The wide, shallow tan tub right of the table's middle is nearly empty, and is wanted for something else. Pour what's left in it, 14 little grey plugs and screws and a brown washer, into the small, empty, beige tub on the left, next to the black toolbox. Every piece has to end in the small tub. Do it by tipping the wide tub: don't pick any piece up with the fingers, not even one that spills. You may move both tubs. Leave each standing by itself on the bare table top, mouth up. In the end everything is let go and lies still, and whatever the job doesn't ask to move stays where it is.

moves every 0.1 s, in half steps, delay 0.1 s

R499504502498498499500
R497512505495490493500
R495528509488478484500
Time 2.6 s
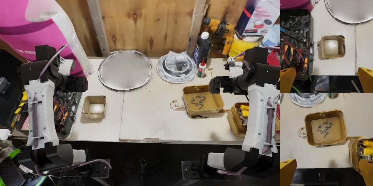C556 R586648354502589546600500496094 L424649359503589545600499497094

R489546515482462476500
R487560518476448466500
R486570520474436457500
R485574522470424451500
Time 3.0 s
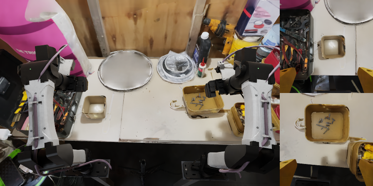C556 R583656356503593536598491516094 L424649359503589545600499497094

R485578519468416447500
R484580516464408445500
R484580512463402444500
R483578509461400443500
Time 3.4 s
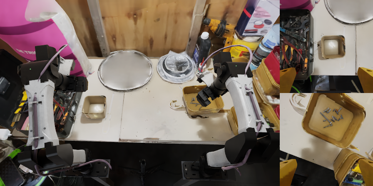C556 R578669358512597522578478558094 L424649359503589545600499497094

R485572506460400445500
R486566504461402448500
R489556503463408452500
R490548501466418455500
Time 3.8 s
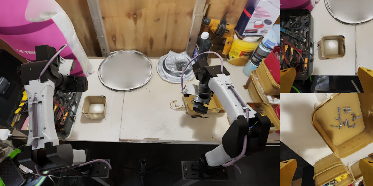C556 R574682357527596510534480592094 L424649359503589545600499497094

R493538501471428463500
R496528502477442468500
R501518503485460478500
R502510505492476486500
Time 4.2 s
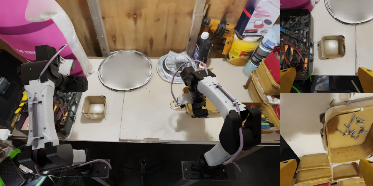C556 R572688356538592507501492600094 L424649359503589545600499497094

R502504505496486491500
R500502504497490494500
R499504506498492495500
R497504505498494495500
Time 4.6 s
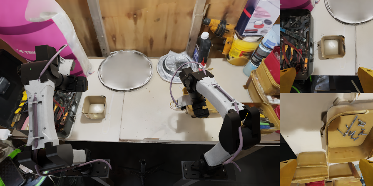C556 R573689356542591507493495600094 L424649359503589545600499497094

R498502503500496496500
hold
hold
hold
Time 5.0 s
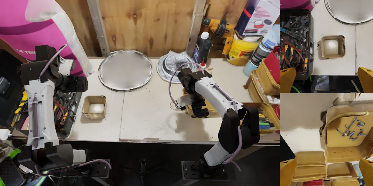C556 R573689357543590508490496599094 L424649359503589545600499497094

hold
hold
R510524503 L487498495502498501500
R518548505 L475494491504494500500
R530566503 L451490481506490501500
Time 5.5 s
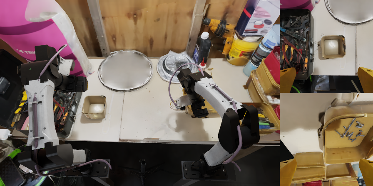C556 R572691358543590510489494599094 L423649359502589545600499498094

R538570501 L436484471511488501500
R538560498494502499500 L444482469511490501500
R534550496494500499500 L449480464512494502500
R531544499 L446480462512494502500
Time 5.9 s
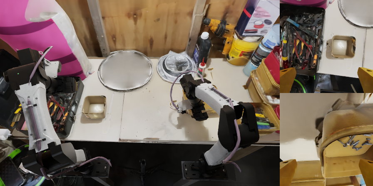C556 R576703359543590510489494599094 L411647355495588548600500510094

R528538500 L446482461512494502500
R523528497494502499500 L450482458515494502500
R517518498 L452482455515494502500
R514512499 L456482457515496502500
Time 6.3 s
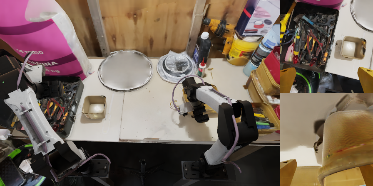C556 R579708359543590510488495599094 L399645348488585552598501521094

R513508498 L458480456515498502500
R511504497 L459480451515498502500
R510504499 L463478456514498503500
R510502499499504502460 L470474464515500506500
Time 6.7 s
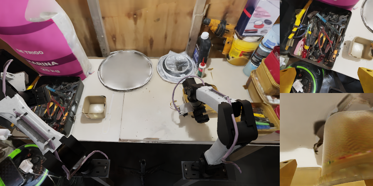C556 R580709359543590509488495599094 L389644338483583554595499531094

R507502499499502502460 L472472468515502506500
R503488499499502502460 L484474484513504505500
R500474500500500500460 L496480500510508506500
R494454503502500501460 L505484507509510505500
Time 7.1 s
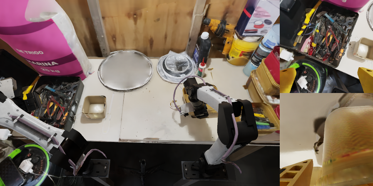C556 R581710359544590508489496599043 L383642332479581555594499535094

R490436510505500503477 L505486507507508504500
R486428520510500503500 L504486505507506504500
R486434517512502502500 L504486505506504501500
R485440522514502503500 L504488505505504503500
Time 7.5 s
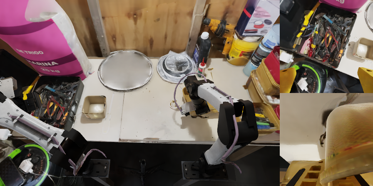C556 R581705357544590503490502599002 L384641333480579557595500533094

R482444520516500504500 L502490504
R481446517516500504499 L502496501
R479448516514500503499
R479450516514502503499
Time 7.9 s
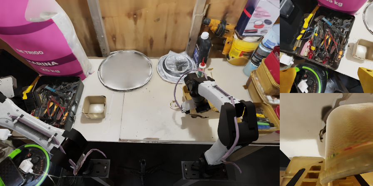C556 R581701357544590503489502599002 L384640333481578559595500531094

R479452516516502504499
R479452516514502503499
R482456515514502503499
R484460516516502504499
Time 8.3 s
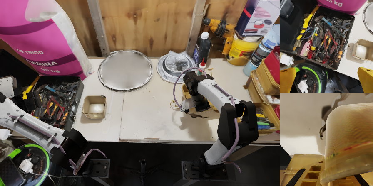C556 R579698358545589503489502599002 L384640333481578559595500531094

R488466514514502503499
R489468512514502503499
R489468512514502503499
R489468512514502503499
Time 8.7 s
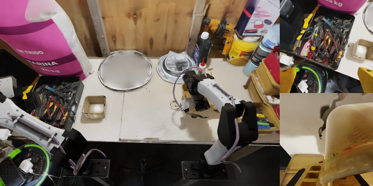C556 R579697358544590504489501599002 L384640333481578559595500531094

R490472510511502504499
R494482506506502501499
R496494502
hold
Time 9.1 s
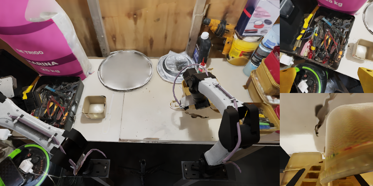C556 R578693360543590509490495599002 L384640333481578559595500531094

hold
hold
hold
R492500507502498501499
R466498524510498503499
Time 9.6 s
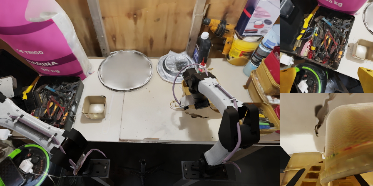C556 R578693360543590509490495599002 L384640333481578559595500531094

R428492551520496509499
R383490574532496516499
R337490585540496523499
R295488577543498534499
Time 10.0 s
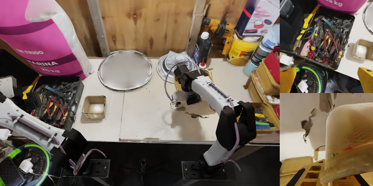C556 R563689368538589523485481597002 L384640333481578559595500531094

R260482562544498543499
R238478536541500553499
R225476503535500561499
R225476471525500565499
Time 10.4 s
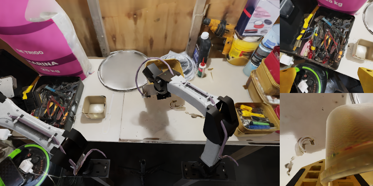C556 R521684378514586549485453587002 L384640333481578559595500531094

R239478442515500566499
R266480423508500562499
R305484418501500556499
R352490428498502545499
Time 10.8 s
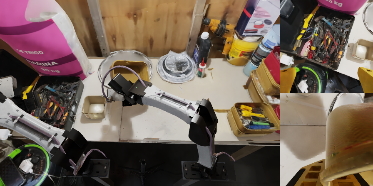C556 R477677366481579559498440580002 L384640333481578559595500531094

R407500454495504529499
R456508484496506516499
R484514505498508508499
R491514511500506504499
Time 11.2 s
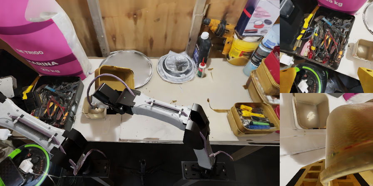C556 R462675357468576557507442581002 L384640333481578559595500531094

R493516512
R494516510
R494518510
R498518508
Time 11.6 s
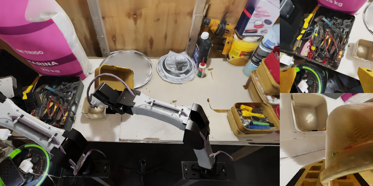C556 R461675357467575558509442581002 L384640333480578559595500531094

R501516507
R503508506
R504502505
R505504503
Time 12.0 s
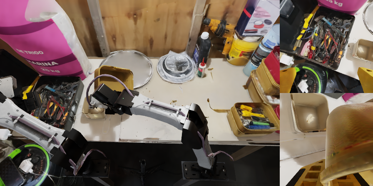C556 R460676358468575558509442581002 L384640333480578559595500531094

R503504502
R503504502
R502504501
R503504499
R503504499
R503504499
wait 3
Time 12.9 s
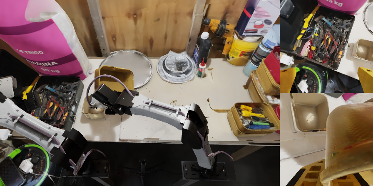C556 R460677358468575558509442581002 L384640333480578559595500531094

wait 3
R485498498502498501499
R470496497501494503499
R443496495502488508499
R415486491504484514499
R409478483505480516499
R399476475503476520499
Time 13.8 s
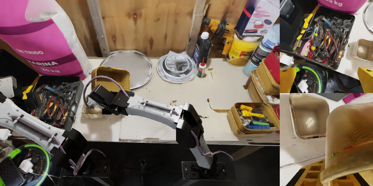C556 R454679359466574558509441580002 L384640333480578559595500531094

R397478474502474522499
R396478476502472522499
R396482473501470523499
R393482469501468526499
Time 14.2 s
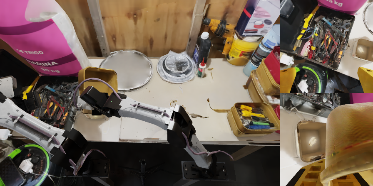C556 R440679358453568556507440580002 L384640333480578559595500531094

R407482470501470523499
R410480468499470527499
R408476468498468531499
R420474471497466537499
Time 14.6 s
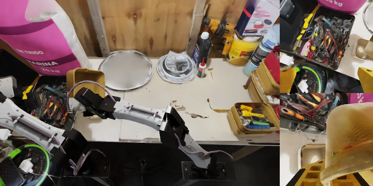C556 R426679357439561551507440580002 L384640333480578559595500531094

R434478470496466539499
R471488470495472536499
R502500471495476534499
R525482475494480538499
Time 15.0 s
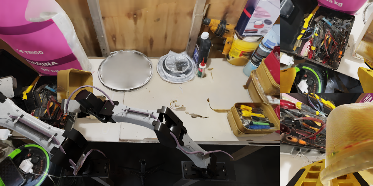C556 R416678355422545544511441580002 L384640333480578559595500531094

R536442486495484545499
R543436490494486547499
R542438487494486547499
R539446483492484546499
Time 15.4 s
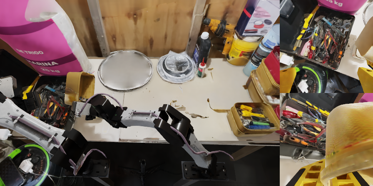C556 R421681354413528540519444581002 L384640333480578559595500531094

R537452484492482542499
R525454484494484531499
R522454485496486528499
R518450485498486529499
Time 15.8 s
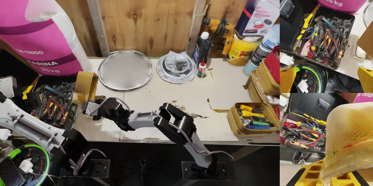C556 R427680354407508536528451583002 L384640333480578559595500531094

R519454488497486526499
R519466490496488523499
R512472491497490517499
R510480490497490514499
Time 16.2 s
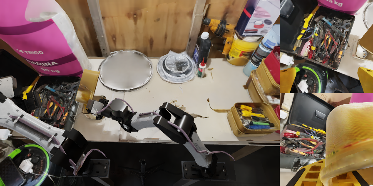C556 R430676354406496534533455583002 L384640333480578559595500531094

R512486491498488515499
R511492493498490512499
R506502494497490505499
R499510493496492500499
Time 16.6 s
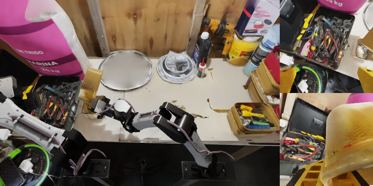C556 R433673354406487533535458584002 L384640333480578559595500531094

R498510492497492501499
R497508494498492499499
R497510494498492499499
R496510495498494499499
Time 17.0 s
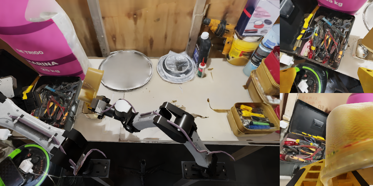C556 R433673353406487531534459585002 L384640333480578559595500531094

R498508496
R498504499
hold
hold
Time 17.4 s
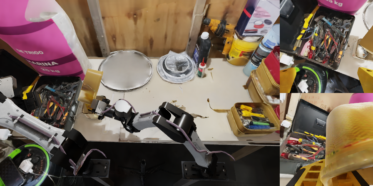C556 R432674353405488529532460586002 L384640333480578559595500531094

hold
R503482502
R506466501
R524440502498502487499
R543408501496504479499
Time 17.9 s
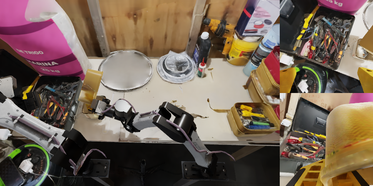C556 R433675353405489530531460586002 L384640333480578559595500531094

R560374499501504478499
R564358501507504479499
R564388500507504472499
R561414502506504469499
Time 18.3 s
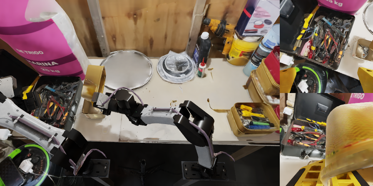C556 R440671354406514532524463590002 L384640333480578559595500531094

R562418505508502470499
R566408510509502473499
R572406511510502474499
R575410513512502475499
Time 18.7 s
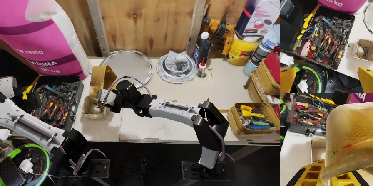C556 R454671355417547530514465593002 L384640333480578559595500531094

R579424510513502473499
R583434512511502472499
R560436511514500483499
R559438513515500486499
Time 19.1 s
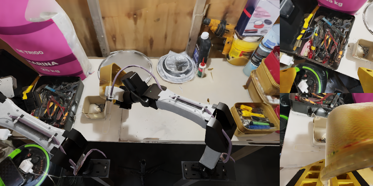C556 R467671355430566528507468595002 L384640333480578559595500531094

R570446510512500479499
R567448508511500481499
R568448513514500483499
R574454512514498480499
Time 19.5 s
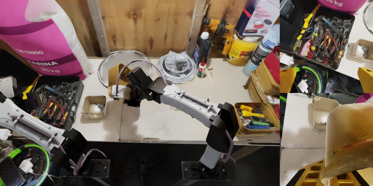C556 R478672356443578526503471596002 L384640333480578559595500531094

R577458509512498479499
R578460512514498480499
R581464511512498479499
R585468509511498476499
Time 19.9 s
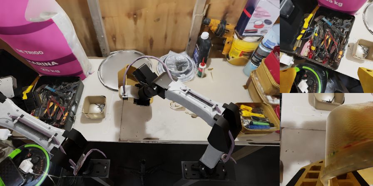C556 R491675357456587523500474597002 L384640333480578559595500531094

R557460509512498486499
R557462509514496487499
R567468508512496484499
R584478506510498478499
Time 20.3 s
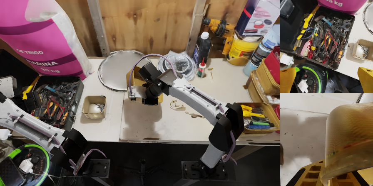C556 R502677358467592521497477597002 L384640333480578559595500531094

R566476505510496483499
R568484502508496482499
R577494498506496478499
R592502497504496472499
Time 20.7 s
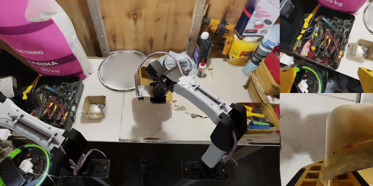C556 R511677359476595521496477597002 L384640333480578559595500531094

R574498496504496477499
R572500495504496477499
R579504494503496474499
R593510493501496470499
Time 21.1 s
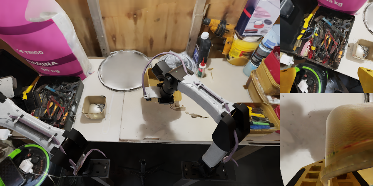C556 R524681360489598519494480598002 L384640333480578559595500531094

R574500496504496477499
R575500494502494476499
R580504492500494475499
R594510491501496470499
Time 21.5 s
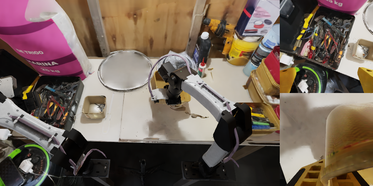C556 R534684360499599517493483598002 L384640333480578559595500531094

R574502491502496476499
R573502493500494475499
R579504494501494473499
R593512493499496469499
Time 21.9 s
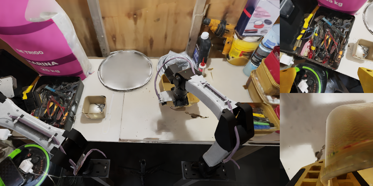C556 R545688360510599514493487599002 L384640333480578559595500531094

R572504495500494475499
R570504498503494474499
R574510498503494474499
R590518496499496469499
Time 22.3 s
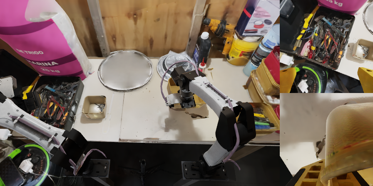C556 R556693360522597510492491599002 L384640333480578559595500531094

R571506496500494475499
R568508497500494475499
R567516499500494475499
R572520495497496473499
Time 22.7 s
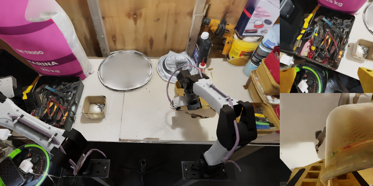C556 R569699360533594509493493600002 L384640333480578559595500531094

R561516493496494475499
R547518494496494482499
R538520494496494486499
R532520493497494489499
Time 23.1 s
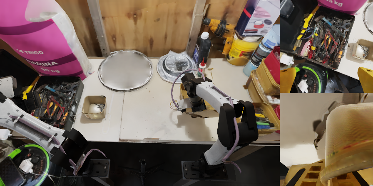C556 R576702360539592509493494600002 L384640333480578559595500531094

R525518493496494491499
R520514493496494491499
R520512493496494491499
R516506493495494493499
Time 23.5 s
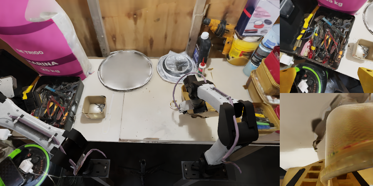C556 R579707360540591509492494599002 L384640333480578559595500531094

R513506493495494493499
R512510495497496494499
R510512494497496494499
R511508493495496493499
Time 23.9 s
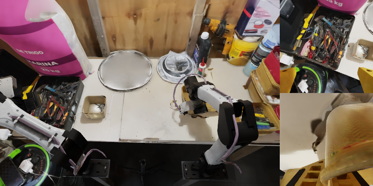C556 R580708360540591509491494599002 L384640333480578559595500531094

R508506491494496494499
R506506490496496495499
R506504490496496495499
R504504489495496497499
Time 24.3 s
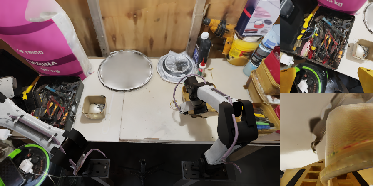C556 R580709360542590510491493599002 L384640333480578559595500531094

R503504490495496497499
R502502492
R502502492
R502502492
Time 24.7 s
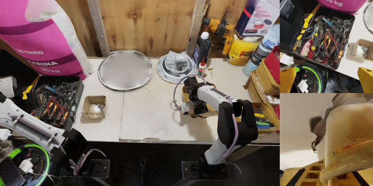C556 R581709360543590510490494599002 L384640333480578559595500531094

R502502492
R502502492
R501502494
R500502496
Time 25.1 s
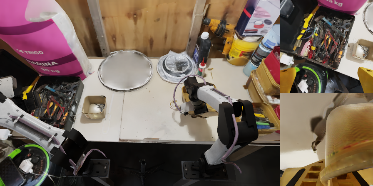C556 R581709360543590510490494599002 L384640333480578559595500531094

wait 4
R501500498498500499540
R499498497498500499540
R494484503502500501540
R490470513506502501540
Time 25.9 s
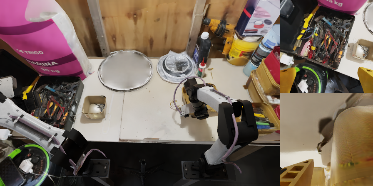C556 R581710357544590506489498599045 L384640333480578559595500531094

R480444514508502502540
R468418521514502503524
R461392533521502503509
R459376536527504506500
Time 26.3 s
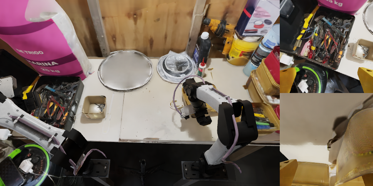C556 R580705353545589499488507599092 L384640333480578559595500531094

R466388536527506506500
R474404534527506506500
R482434529525506505500
R484452528524506507500
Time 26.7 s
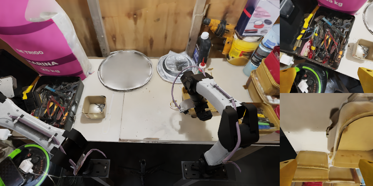C556 R577693354545589501488505599093 L384640333480578559595500531094

R485460526522506506500
R486460524520504505500
R486460524520504505500
R486462524520504505500
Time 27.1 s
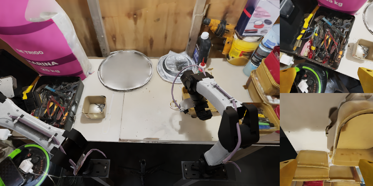C556 R576692354545589502488504599093 L384640333480578559595500531094

R491468520518504505500
R494482510510502503500
R496492507
R498498503
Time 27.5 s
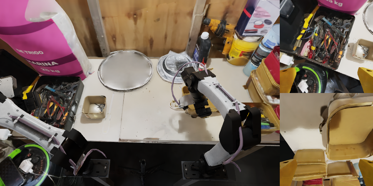C556 R575688357543590508490496599093 L384640333480578559595500531094

hold
hold
hold
hold
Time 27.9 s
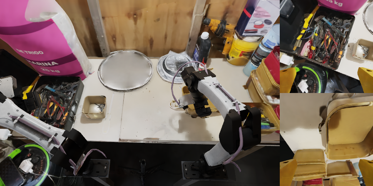C556 R575688357543590509490495599093 L384640333480578559595500531094

hold
hold
hold
hold
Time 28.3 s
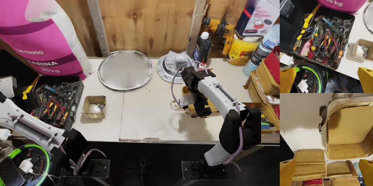C556 R575688357543590509490495599093 L384640333480578559595500531094

hold
hold
hold
hold
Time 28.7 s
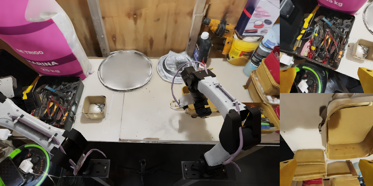C556 R575688357543590509490495599093 L384640333480578559595500531094

hold
hold
hold
hold
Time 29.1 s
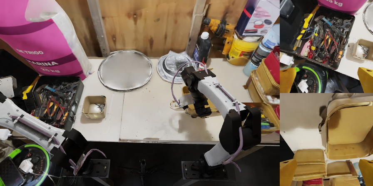C556 R575688357543590509490495599093 L384640333480578559595500531094

done
